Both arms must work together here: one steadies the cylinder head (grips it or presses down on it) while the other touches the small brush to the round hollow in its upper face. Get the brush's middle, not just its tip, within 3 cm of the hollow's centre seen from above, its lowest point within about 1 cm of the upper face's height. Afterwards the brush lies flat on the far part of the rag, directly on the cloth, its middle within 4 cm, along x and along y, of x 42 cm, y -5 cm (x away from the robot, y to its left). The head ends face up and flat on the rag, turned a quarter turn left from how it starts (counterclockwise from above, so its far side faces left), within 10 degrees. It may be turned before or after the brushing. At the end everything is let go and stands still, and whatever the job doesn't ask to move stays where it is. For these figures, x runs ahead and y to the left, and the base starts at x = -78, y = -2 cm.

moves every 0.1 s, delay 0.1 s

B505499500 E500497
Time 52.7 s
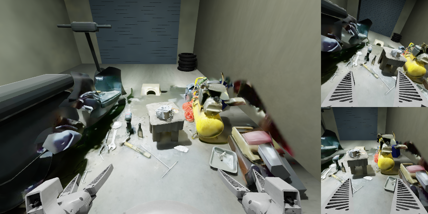C530 R574615327503537593600499497119e554563167 L441614325499537593595471513119e457560165 E500530

B510498502
B515497502
B519496503
B521495503
B522495504
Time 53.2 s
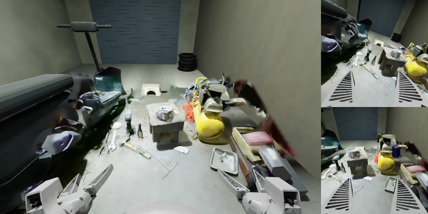C530 R575617331505537593600499496119e552565171 L442616331500537593595471512119e456563170 E500530

B522495504
B522495504
B522494504
B522494504
B522494504
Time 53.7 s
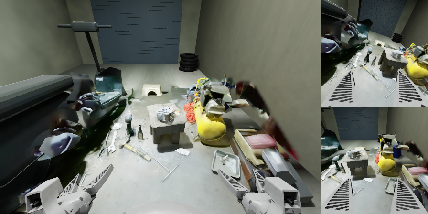C530 R573615326503537593600499498119e554563165 L440614323498537593595471513119e457560162 E500530

B522494503
B522494503
B522494503
B522495504
B522495504
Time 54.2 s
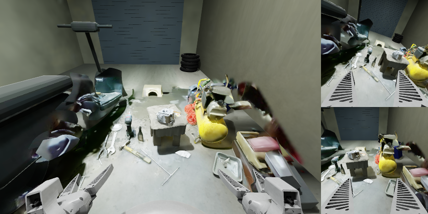C530 R571618325503537593600499497119e551566165 L438617323499537593595471513119e454563163 E500530

B522495504
B522494504
B522494504
B522494504
B522494504
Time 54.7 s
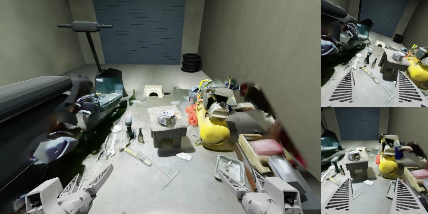C530 R573611329503537593600499497119e553559168 L440610327499537593595471513119e456556167 E500530

B522494504
B522494503
B522494503
B522494503
B522494504
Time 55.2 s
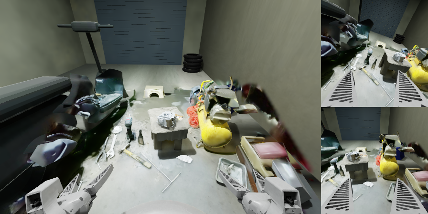C530 R572613329504537593600499496119e550561169 L439612329500537593595471512119e453558168 E500530

B522494504
B522494504
B522495504
B522495504
B522495504
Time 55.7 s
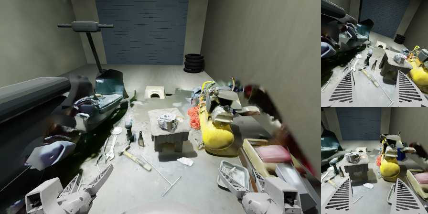C530 R574617329503537593600499497119e554565168 L441616327499537593595471513119e457562166 E500530

B522494504
B522494504
B522494504
B522494503
B522494503
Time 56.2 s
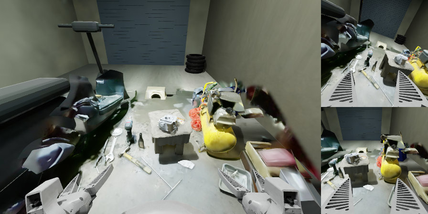C530 R572619328503537593600499497119e553567168 L439618326498537593595471513119e456565165 E500530

B522494504
B522494504
B522494504
B522494504
B522494504
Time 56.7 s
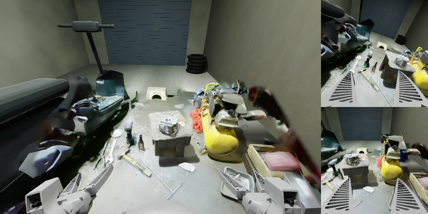C530 R575616329503537593600499497119e555564169 L442615328499537593595471513119e458561167 E500530

B522494504
B522494504
B522494503
B522494503
B522494504
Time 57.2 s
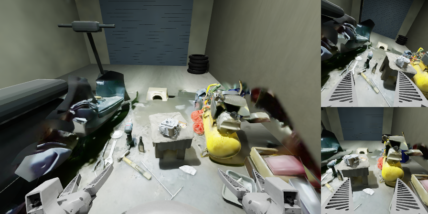C530 R575616327504537593600499496119e554564166 L442615326499537593595471512119e457561165 E500530

B522494504
B522494504
B522494504
B522495504
B522495504
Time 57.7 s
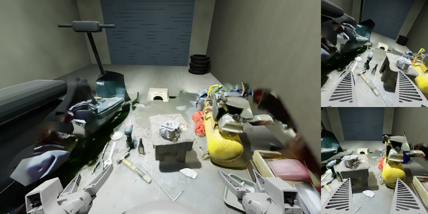C530 R574615329503537593600499497119e554563168 L441614327499537593595471513119e457560166 E500530

B522495503
B522494503
B522494503
B522494504
B522494504
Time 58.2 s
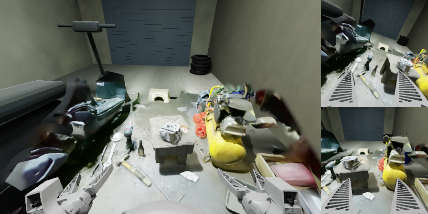C530 R575613330503537593600499497119e556561169 L442612327498537593595471513119e459558167 E500530

B522494504
B522494504
B522494504
B522494504
B522494504
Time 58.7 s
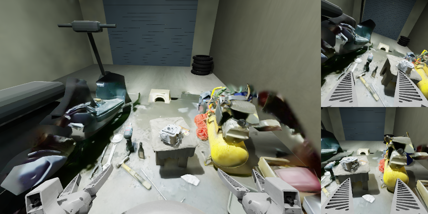C530 R575613327503537593600499497119e555561167 L442612325498537593595471513119e458558164 E500530

B522494504
B522494503
B522494503
B522494504
B521494504
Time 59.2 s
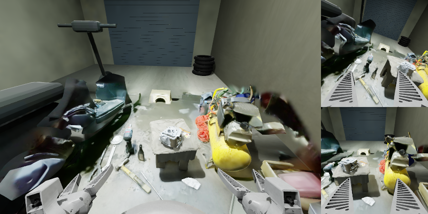C530 R576619332503537593600499497119e556567171 L442618329498537593595471513119e459564169 E500530

B521494504
B521494504
B522494504
B522494503
B522494503
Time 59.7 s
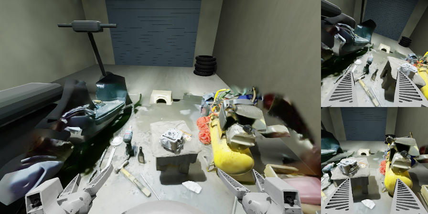C530 R573614328505537593600499495119e550562168 L440613328500537593595471511119e453559167 E500530

B522494504
B522494504
B522494504
B522494504
B522494504
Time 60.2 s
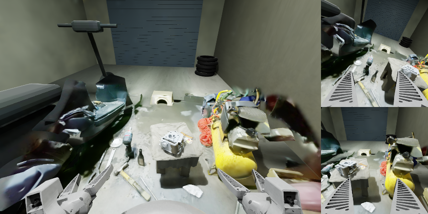C531 R575618329504537593600499496119e554566169 L442617328499537593595471512119e457563168 E500530

B522494503
B522494503
B522494504
B522494504
B522494504
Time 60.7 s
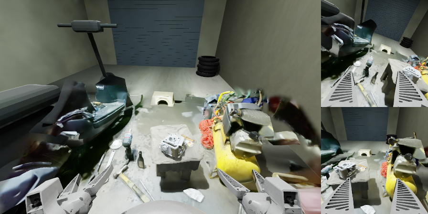C531 R573618328503537593600499497119e553566168 L440617326499537593595471513119e457563166 E500530

B522494504
B522494504
B521494504
B521494503
B521494503
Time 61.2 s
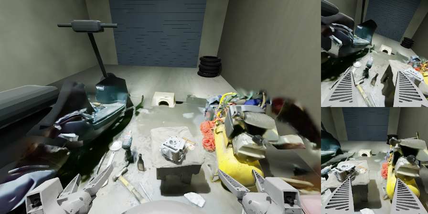C530 R573616329503537593600499497119e553564168 L440615327499537593595471513119e456561166 E500530

B522494504
B522494504
B522494504
B522494504
B522494504
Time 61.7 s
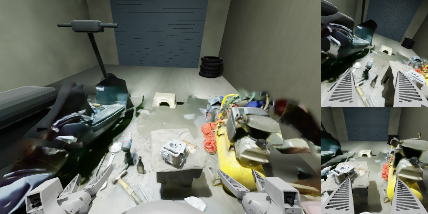C530 R574617327503537593600499497119e554565167 L441616325498537593595471513119e458562164 E500530

B522494504
B522494503
B522494503
B522494504
B522494504
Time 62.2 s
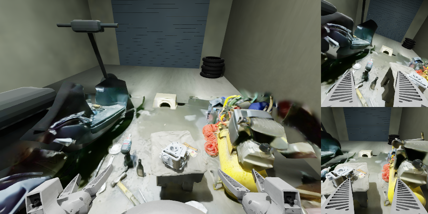C530 R574616328503537593600499497119e555564167 L441615325498537593595471513119e458561165 E500530

B521494504
B521494504
B521494504
B522494504
B522494503
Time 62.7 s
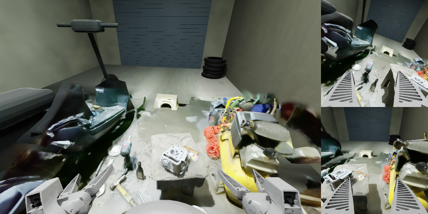C530 R572617332503537593600499498119e553565171 L439616329498537593595471514119e456562168 E500530

B522494503
B522494504
B522494504
B522494504
B522494504
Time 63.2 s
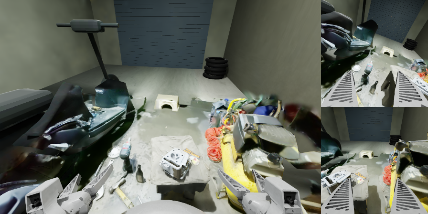C530 R573617328504537593600499496119e552565167 L440616326499537593595471512119e456562166 E500530

B522494504
B517495502
B512496501
B507497501
hold
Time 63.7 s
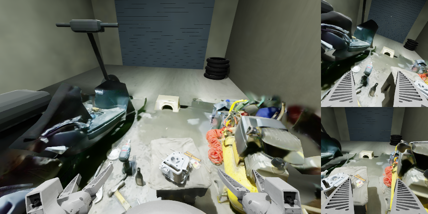C530 R573616328504537593600499496119e553564168 L440615327499537593595471513119e455561166 E500530

hold
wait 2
R494502504498493498500 L507501507500505502500
R489503508496485495500 L514503513500510503500
R486502511496482494500 L519503517500513504491e455524511
R485502511496482494500 L520503518500513504491e450524514
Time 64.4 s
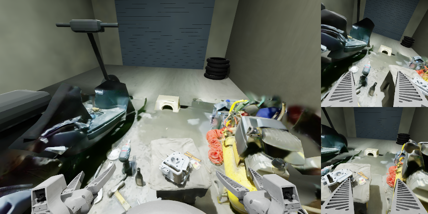C530 R571617330493541591599494510119e560569170 L443616330506538593596474505117e450566168 E500530

R485502511495482494500 L520504517499514504492
R485502512495482494500 L519504517499513504500
R485502512496481494500 L520503518500513504493
R487503512496481494500e555518537 L519503518500513504495
R488503512496482494500 L519503518500513504493
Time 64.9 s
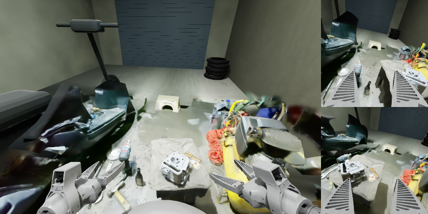C530 R564619334470551581590488542119e583582184 L451618338523540589597481483103e431578178 E500530

R487503511496482493500 L519502517500513504495
R487503511496482493500 L518503517500513504493
R488502512496482494500 L517503517500513504495
R490502513496482494500 L517503517499513504493
R491502513496482493500 L517503517499513504495
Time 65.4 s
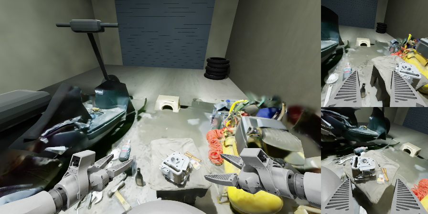C530 R557622339452561563571484569119e606585206 L460621346539543581592487463091e416586194 E500530

R488503512496482493500 L517502518500513504493
R487503511496482493500 L518502517500513504495
R488501512496481493500 L517503517500513504493
R489501513496481493500 L517503517500513504496
R490499515498482492500 L516503517499513504493
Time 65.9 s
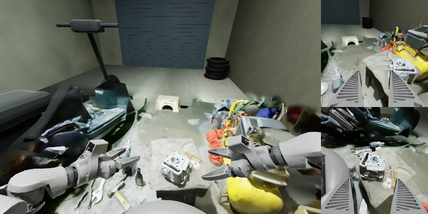C530 R550625343442572539543486589119e622577232 L469623354553547570582493443080e403589215 E500530

R491498516499482492500 L516503517499513504495
R492497516499482492500 L515502518500512505493
R494492521500483491500e495494557 L515502519500512505500
R493487526501482491500e484511558 L514501520501512505493
R485486527501482493500e478513560 L512501521501512505495
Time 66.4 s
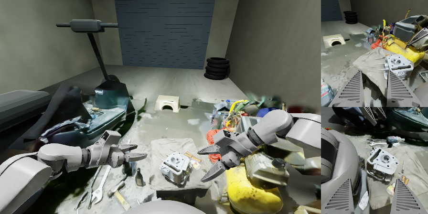C530 R546631344444582514511491599119e627566258 L478626361564553556567496426068e394585237 E500530

R483485528502481493500e476507559 L513501521500512505493
R483485527503482493500 L512500522501512505495
R484490521502482493500 L512499523501512505492
R485491520502482492500 L512500523501512505495
R488487525505483492500 L512499525501511504493
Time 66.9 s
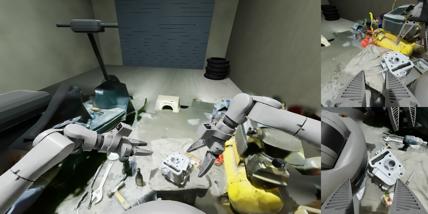C530 R539634350456589493478496597119e617566283 L486630368570559539549499413056e391579261 E500530

R487486526506483492500 L513499525501511504495
R486492521505483490500 L515499525501512505492
R486492521506484490500 L516499525501512505495
R485494518507484490500 L517499526501511504492
R486498514507483490500 L519500526500511504494
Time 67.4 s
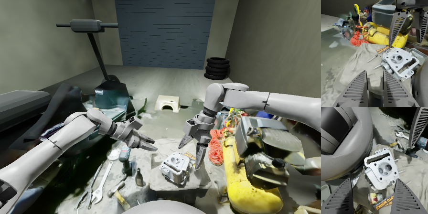C530 R534633358474596489451497587119e608551302 L494635378571566523530501405044e397572283 E500530

R487499512506484491500 L519500523500511504492e523477544
R489499510505487492500 L516498521501509503495e521476537
R491500507504490493500 L511495519501507503500
R495500504502494496500e489482510 L508496510501504501500
R496500503501495497500e491481508 L508497508500504501494
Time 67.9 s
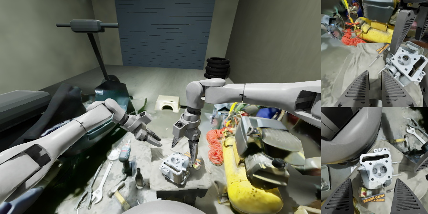C530 R529634362490599492433499574119e598543311 L501637386569571512515502401034e408563301 E500530

R496497507503495497500 L507503506499504502494e511485516
R494498505502494497500 L508500507500504501500e510483516
R497501502501495497500 L504496510501503501500
R498502501501496497500e492482506 L504497508
R499502500501497497500e492478505 L505500504500502501500
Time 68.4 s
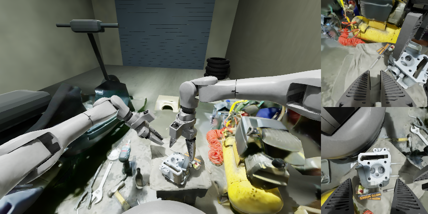C530 R527634364496600494427501569119e594538314 L503638389568573507509501400028e413558308 E500530

R496495506503496498500 L505502502500503501500
R496498504502496498500 L505501502500503501500e508486510
R499501501501497498500 L504501502e506485509
Re495486503 L500495507
Re496486502 L499497504
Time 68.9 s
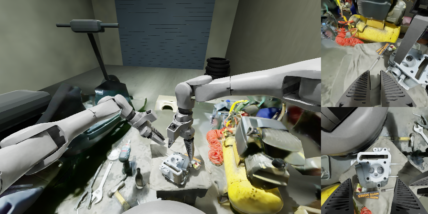C530 R526635364499600496425502566119e591532316 L505639390567574505506501400028e417554311 E500530

R499497503
hold
hold
hold
hold
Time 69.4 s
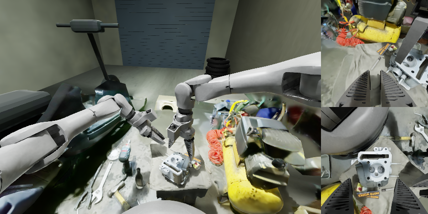C530 R526634365500600497424502565119e591530316 L505639391567574505506501400028e417553311 E500530

hold
hold
hold
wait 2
R502512502 L512509502
R504525505 L523519504
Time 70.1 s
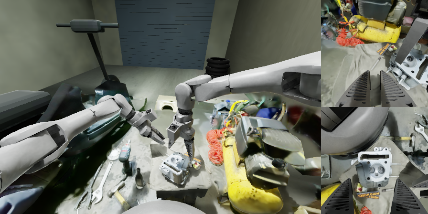C530 R526635365500600497424502565119e590529316 L506639391567574505506501400028e418553312 E500530

R504524502 L521516502500500500500
R502520498e495500502 L521516502500499500500
R501518499e494496502 L522520503
R500509502 L520517501500499500500
R499508501 L516515500
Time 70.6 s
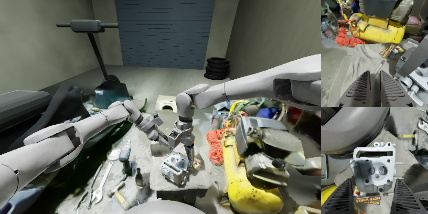C530 R528645366500600496424502565119e589532317 L516648393567574506508502400028e427556315 E500530

R500510499 L512517500
R501511498 L510515499e515499505
R501508498e495496502 L508512499
R501505498e495492502 L505507503
R498498502 L504507501
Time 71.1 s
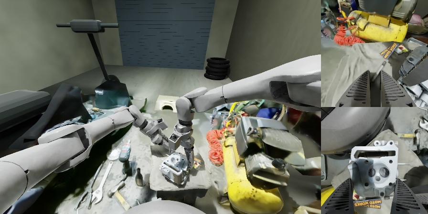C530 R528649365500600496424502565119e588532317 L520655393567574507509501400028e433557316 E500530

R499498502 L504506499
L503504499
R500500500500500500493 L501505499
R500500500500500500493 L500507499
Re496492501 L500508499
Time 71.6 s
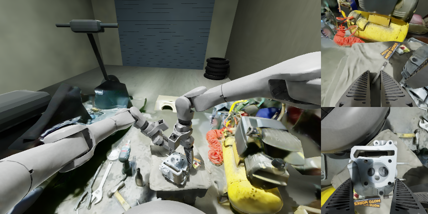C530 R528648366500600497424502565114e587530318 L521657394567574507509502400028e436557316 E500530

Re496491501 L501505499
R499499501500500500492 L501503498
R499499500500500500492 L501502498
R499499500500500500486 L500502498
R499499500500500500487 L500502499
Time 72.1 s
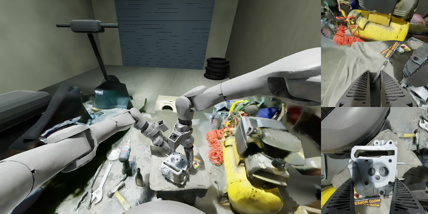C530 R528648366500600497424502565112e586528318 L522658394567574507509502400028e437557317 E500530

R499499500500500500460 L500502499
R500498500500500500460
R500498500500500500460e497493501
Re497493501
hold
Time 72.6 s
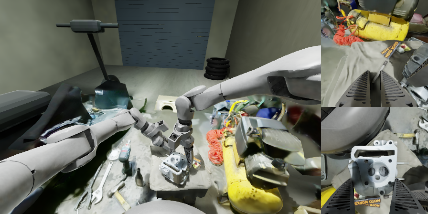C530 R528648366500600497424502565112e586527318 L521658394567574507509502400028e438557317 E500530

hold
hold
L500501499500500500495
L500501499500500500495
L499501500500499500492
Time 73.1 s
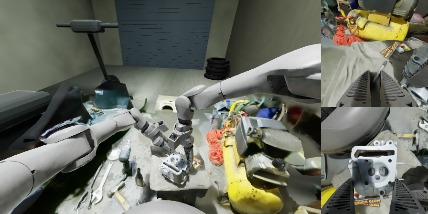C530 R528648366500600496424502565111e585527318 L522658393567574507508502400025e437557317 E500530

L499501501500499500492
L498501502500499500492
L498501502500499500492
L498500502500500501493
L499500501500500501495
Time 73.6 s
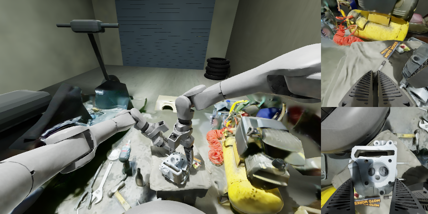C530 R528648366500600496424502565111e585526318 L522658393567574507508502400011e437558316 E500530

L499501500500500500495
L499501500500500500495
L499501500500500500495
L499501500499500500495
L499501500499500500495
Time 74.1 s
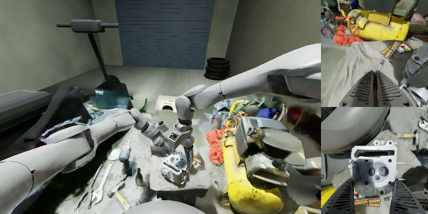C530 R528648366500600496424502565111e585526318 L522658394567574507508502400008e437558317 E500530

L499500500500500500506
L499501499
L499498499
L499495500
L496495504500492500500
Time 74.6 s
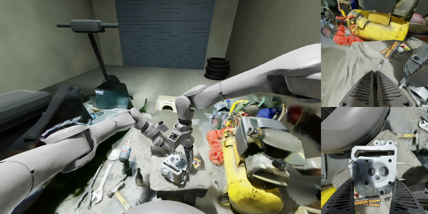C530 R528648366500600496424502565111e585526318 L521658394567574507508502400007e436558316 E500530

L493495509500484500500
L490499506499482500500
L490501504499482500500
L493500503499482499500
L494501502499482499496
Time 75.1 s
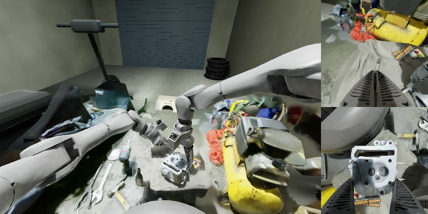C530 R528648366500600496424502565111e585526318 L517656399562574526536502407003e424564310 E500530

L495502501499482500500
L497502499499483500500
L500500500500500500500
L500500500500500500500
L496494507501496500506
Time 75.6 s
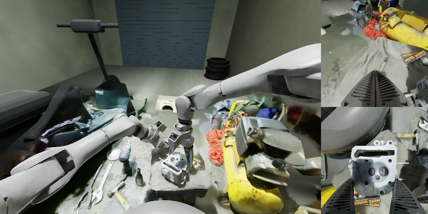C530 R528648366500600496424502565111e585526318 L514657401554575539555503417000e420570305 E500530

L503498498
L505497497
L505496498
L504497499
L504497499
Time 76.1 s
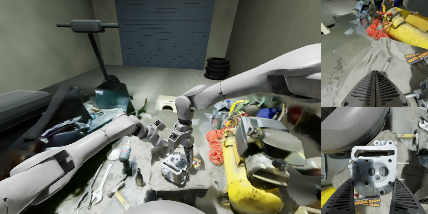C530 R528648366500600496424502565111e585526318 L513657402553575540558503418000e420571304 E500530

L503497500
L502498500
hold
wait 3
L503495499501506497525
L507491497502512494525
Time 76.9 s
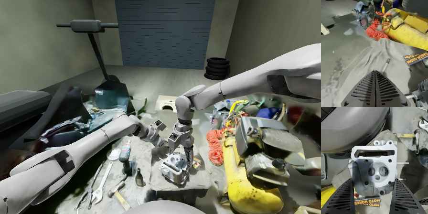C530 R528648366500600496424502565111e585526318 L514656401555574539556502417004e420570305 E500530

L504495498502514494515
L503498499502514495500
L504499499503514495500
L507498498503515494500
L508499497502515494500
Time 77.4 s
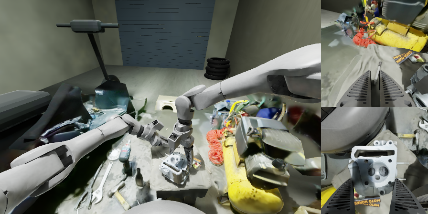C530 R528648366500600496424502565111e585526318 L518654399571566526534500406023e421566308 E500530

L508498498503515494500
L506501499502509497500
L504504500
L502507499
L500506498
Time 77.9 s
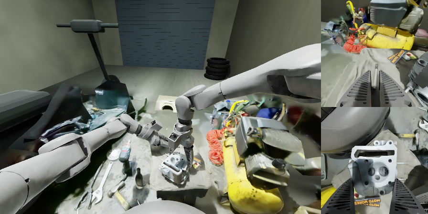C530 R528648366500600496424502565111e585526318 L520655399578560516519501402023e433563313 E500530

L500505497
L499506498
L499506498
L500504498
L500505497
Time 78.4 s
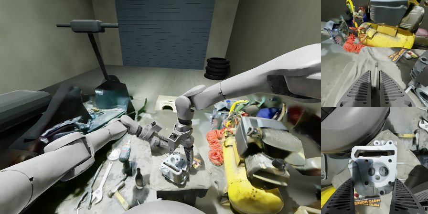C530 R528648366500600496424502565111e585526318 L520657399578560516519501402023e436562314 E500530

L500504497
L500503497
L499503498
L499503498
L500502498
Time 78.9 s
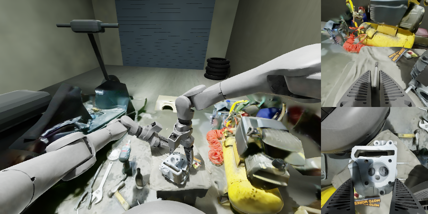C530 R528648366500600496424502565111e585526318 L520657399578560516519501402023e436562314 E500530

hold
hold
hold
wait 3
L501500499
L503499499
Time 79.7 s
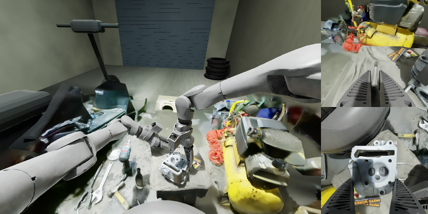C530 R528648366500600496424502565111e585526318 L521658398578561515518501402023e437562314 E500530

L502500500500499500495
L500501501500499500495
L499501501500499499492
L499500501500499499492
L501499501500500499493
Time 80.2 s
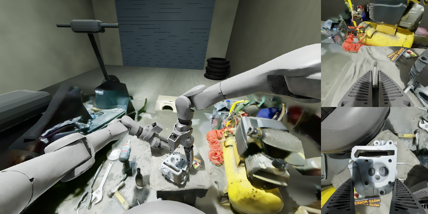C530 R528648366500600496424502565111e585526318 L521658398578561515519501402014e436563314 E500530

L501498501500500500495
L502498501500500500495e498500500
L499500501500500500495
L499503498500500500495
L501501499500500500495
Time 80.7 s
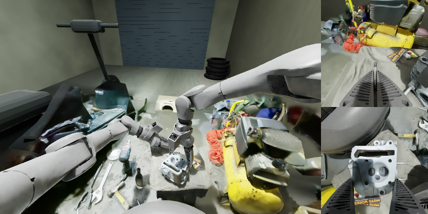C530 R528648366500600496424502565111e585526318 L521657398578560516519501402006e436563314 E500530

L499501500500500500506
hold
hold
hold
hold
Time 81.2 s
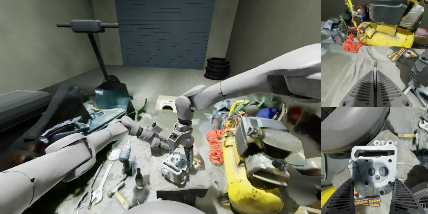C530 R528648366500600496424502565111e585526318 L521658398578561516519501402006e436563314 E500530

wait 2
L501500500500500500509
hold
L500501500
L500502500
hold
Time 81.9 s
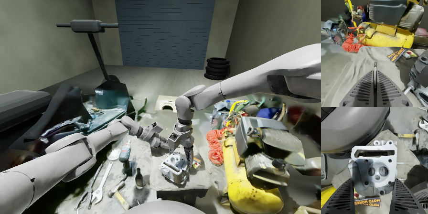C530 R528648366500600496424502565111e585526318 L521658398578560516519501402006e436563314 E500530

hold
hold
hold
L499500500500500500506
L499499500
hold
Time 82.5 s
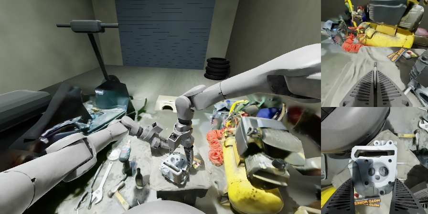C530 R528648366500600496424502565111e585526318 L521658398578560516519501402006e436563314 E500530

hold
L500495500
L500489500
L492477500
L484469499
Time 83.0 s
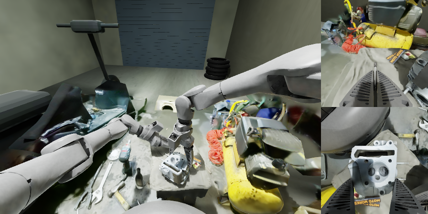C530 R528648366500600496424502565111e585526318 L521654397578560515518501402006e432563313 E500530

L478466498
L477465497
L477464496
L477464496
L485479498
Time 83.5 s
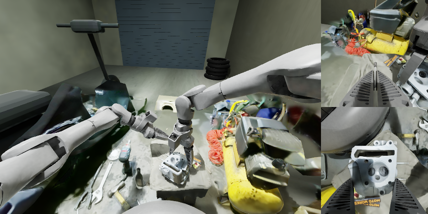C530 R528648366500600496424502565111e585526318 L512637396578560515519501402006e416561308 E500530

L494492500
L500498499
L501498499
L501498499
L501498499
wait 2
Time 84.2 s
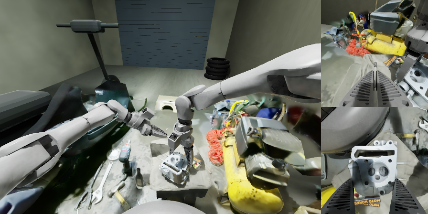C530 R528648366500600496424502565111e585526318 L509633396578560516519501402006e412559306 E500530

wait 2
L489500490500502501500
L477499480500504502500
L474501480500504502500
L478501476500504501500
L481500470500504501500
L483502471500504502500
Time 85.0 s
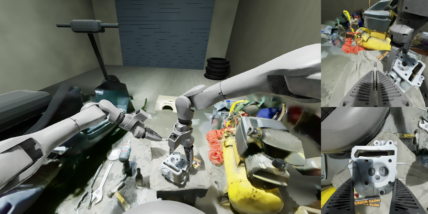C530 R528648366500600497424502565111e585526318 L500632386578562510512501401006e404558301 E500530

L488503469500504502500
L494502466500504502500e482492484
L496503470499504502500e485491487
L506502476500503502500
L519501477500503501500
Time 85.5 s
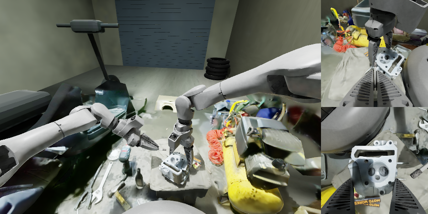C530 R528648366500600496424502565111e585526318 L497632370576564504504501400006e396555294 E500530

L518503481
L519503487500501501500
L522503490
L523503490500502501500
L515503494
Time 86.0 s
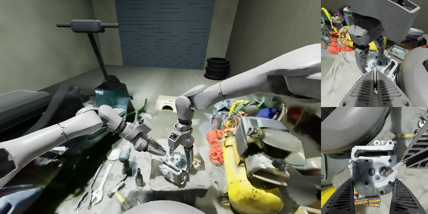C530 R528648366500600496424502565111e585526318 L507633362576565501501501400006e396556293 E500530

L512504500
L511507502
L510508502
L507508503
L505508503
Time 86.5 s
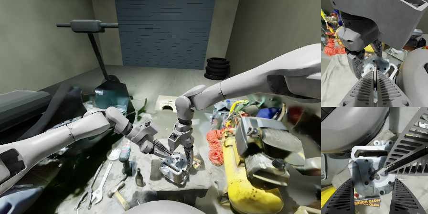C530 R528648366500600496424502565111e585526318 L513635361576565500499501400006e399558296 E500530

L503508502
L503507502
L502506502
L501506502
L500507502
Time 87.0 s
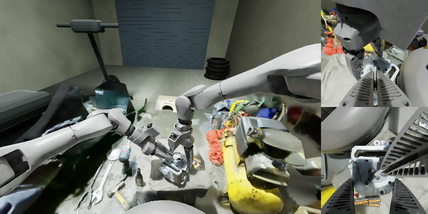C530 R528648366500600497424502565111e585526318 L515637361575566500500500400006e400560296 E500530

L500506502
L500504502
L500503502
L500503502
L500503502
L499502502
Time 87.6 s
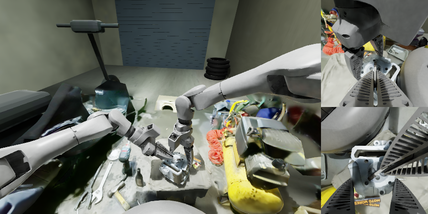C530 R528648366500600497424502565111e585526318 L515638361575566500500501400006e400560296 E500530

hold
hold
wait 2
R500499500 L490489500
R500497500 L480478501
R500497500500499500490 L470480504500498500500
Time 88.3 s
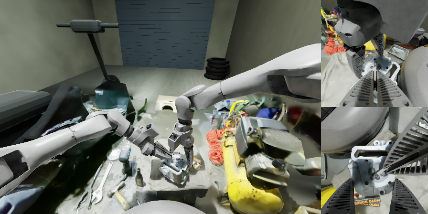C530 R528648366500600497424502565111e585526318 L512637362575566501500501400006e399559295 E500530

R500497501500497500490 L465489507500497500500
R500498501500496500490 L466494506500497499500
R500499501500495500490 L472497516500496499500
R499499502499494500490 L477499525499495499500
R500500501499494500490 L482498529499494499500
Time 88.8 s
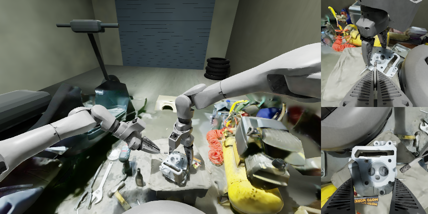C530 R528647367500600497420502560111e585526318 L497633368575566506506502400006e394555291 E500530

R499501501500492500490e495497502 L494497532500494499500
R498501500500491500490e494497502 L504498534501494499500
R498500501500490500490 L508499537501494499500
R499500501500494500490 L505499522500496499500
R500501501499494500490 L509500521500496499500
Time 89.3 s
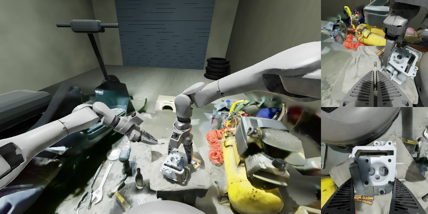C530 R527646368500600497413502549110e583526319 L495634383575565514517502401006e399556297 E500530

R500502501499492500490 L514503528500494499500
R499502500500491500490 L518504533500493499500
R498502498500494500490 L512501520500496499500
R498502498499494500490 L517503514500497499500
R498501499499491500490 L525507517500496499500
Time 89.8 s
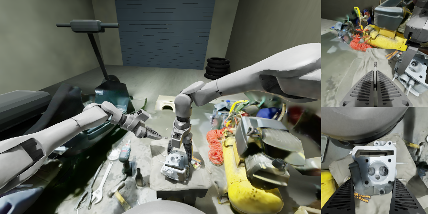C530 R526646369500600497408502539110e582527319 L501636395574564521526502403006e406558303 E500530

R497501499499490500490 L531509519499495499500
R496501499499494500490 L520504512500497500500
R495501499500494500490 L521505509500497500500
R495501499500491500490e493499502 L526509512500496499500
R495501499499490501490 L531511511500496499500
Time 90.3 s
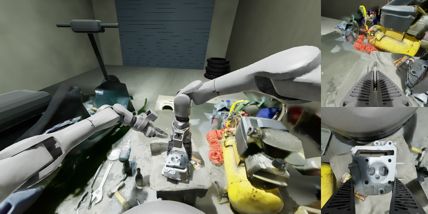C530 R526646370501600497404502526109e579528320 L512640403573563526533502406006e415561307 E500530

R497501501499488500490 L527518505
R498502501500487500490 L523525500499499499500
R495502499500486500490 L516524497
R494501498499485500490 L512520496e513512499
R493501498499485500490 L508516497
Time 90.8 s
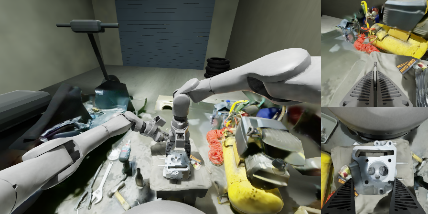C530 R524646371502600498400502505108e575529321 L523651405572563529536501407006e425565310 E500530

R493502498499486500490 L508514496
R493502498499486501490 L505509498
R494502498499485501490 L503506498
R494501497499486500490 L502503498
R493501497499486500490 L501502498
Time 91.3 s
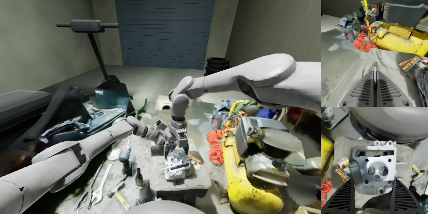C530 R522646372502600498402502479108e569532322 L524656405572563529536501407006e429568310 E500530

R492501497500485500490 L501501498500500500519
R493501497500486500490 L501501498500500500519
R494501496499486500490 L500500499500500500512
R494501496499486500490
R494501495499486500490 L499488500
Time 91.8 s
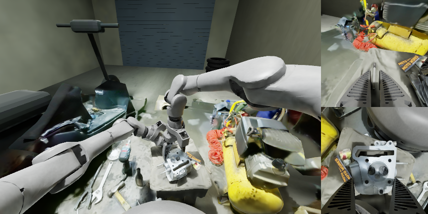C530 R519646372503600499411502455107e564533322 L525657404572563529536501407023e428568310 E500530

R493501495499486501490 L498478499
R494501495499487500490 L491469498
R495501494499489500490 L485466496
R496500495499491500490 L485472496
R496500495499492500490e496489500 L485474494
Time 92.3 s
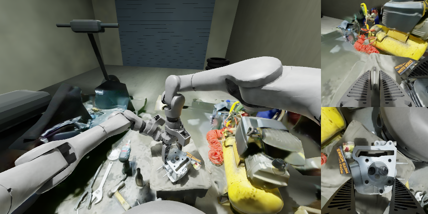C530 R516646371503600500423502436107e561534322 L521645403572563529536502407023e421566308 E500530

R496499496499492500490e496486500 L484470492
R496497499500492500490 L485472493
R497497500501493500490 L492485496
R498498500501493500490 L498494498
R499497501500495500490 L501497498
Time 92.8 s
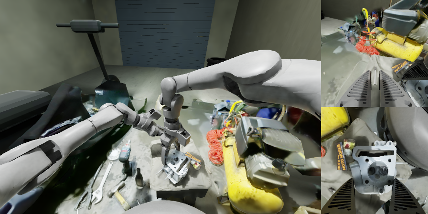C530 R515646369503600499432501427106e559530322 L515636401572563530537502407023e413563305 E500530

R498497501500496500490e496486500 L502497498
R498497501e496484499 L502497498
R498496502 L502497498
R498497502501500500515 L501497499
R500499501500500500515
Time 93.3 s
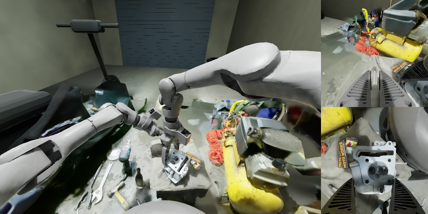C530 R514645369503600499436501424106e558526322 L516635401572563529536502407023e413563305 E500530

R501499501500500500515
R501500500
hold
hold
hold
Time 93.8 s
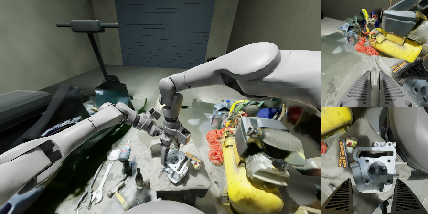C530 R514645369503600499436501424119e558525322 L516635401572563529536501407023e413563305 E500530

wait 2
R500488499
R499475500
R503467499501502500500
R503466496500505501500e507467496
R504478499500503500500e502474496
R508483501502505500500
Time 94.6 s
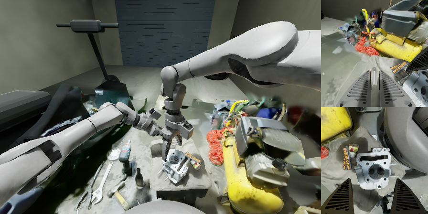C530 R516634368503600498432501426119e561516321 L516635401572563529536501407023e413563305 E500530

R510485494501508501500
R516485497501509500500
R509490499501506500500
R507492499501504500500e502485496
R507493498500504500500e501484495
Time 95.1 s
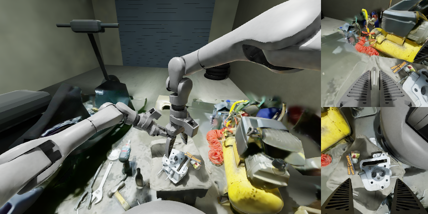C530 R521628365503600499424501435119e565508319 L516635401572563529536501407023e413563305 E500530

R505492499500504500500
R504494499501504500500
R505496499
R504496500500502500500
R503496500500503500500
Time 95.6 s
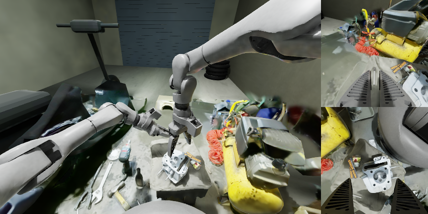C530 R524626364503600499420502440119e567502317 L516635401572563529536501407023e413563305 E500530

R505496499
R505496499500502500500
R502498500e499492497
Re497493498
R497499501
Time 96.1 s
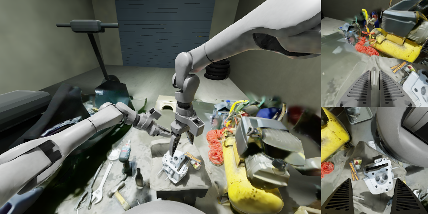C530 R526625363503600498418502443119e567500317 L516635401572563529536501407023e413563305 E500530

hold
hold
hold
hold
hold
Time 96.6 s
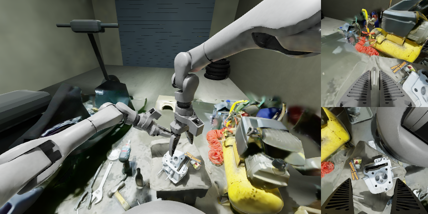C530 R526624363503600498418502443119e567500316 L516635401572563529536501407023e413563305 E500530

hold
hold
hold
hold
hold
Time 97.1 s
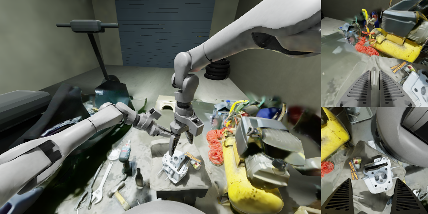C530 R525624363503600498418501442119e567500316 L516635401572563529536501407023e413563305 E500530

hold
hold
hold
hold
hold
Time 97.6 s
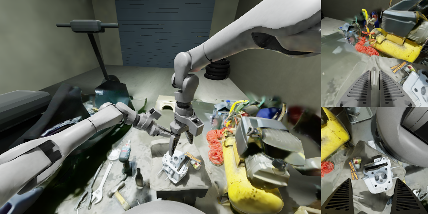C530 R525624363503600498418501442119e567500316 L516635401572563529536501407023e413563305 E500530

done
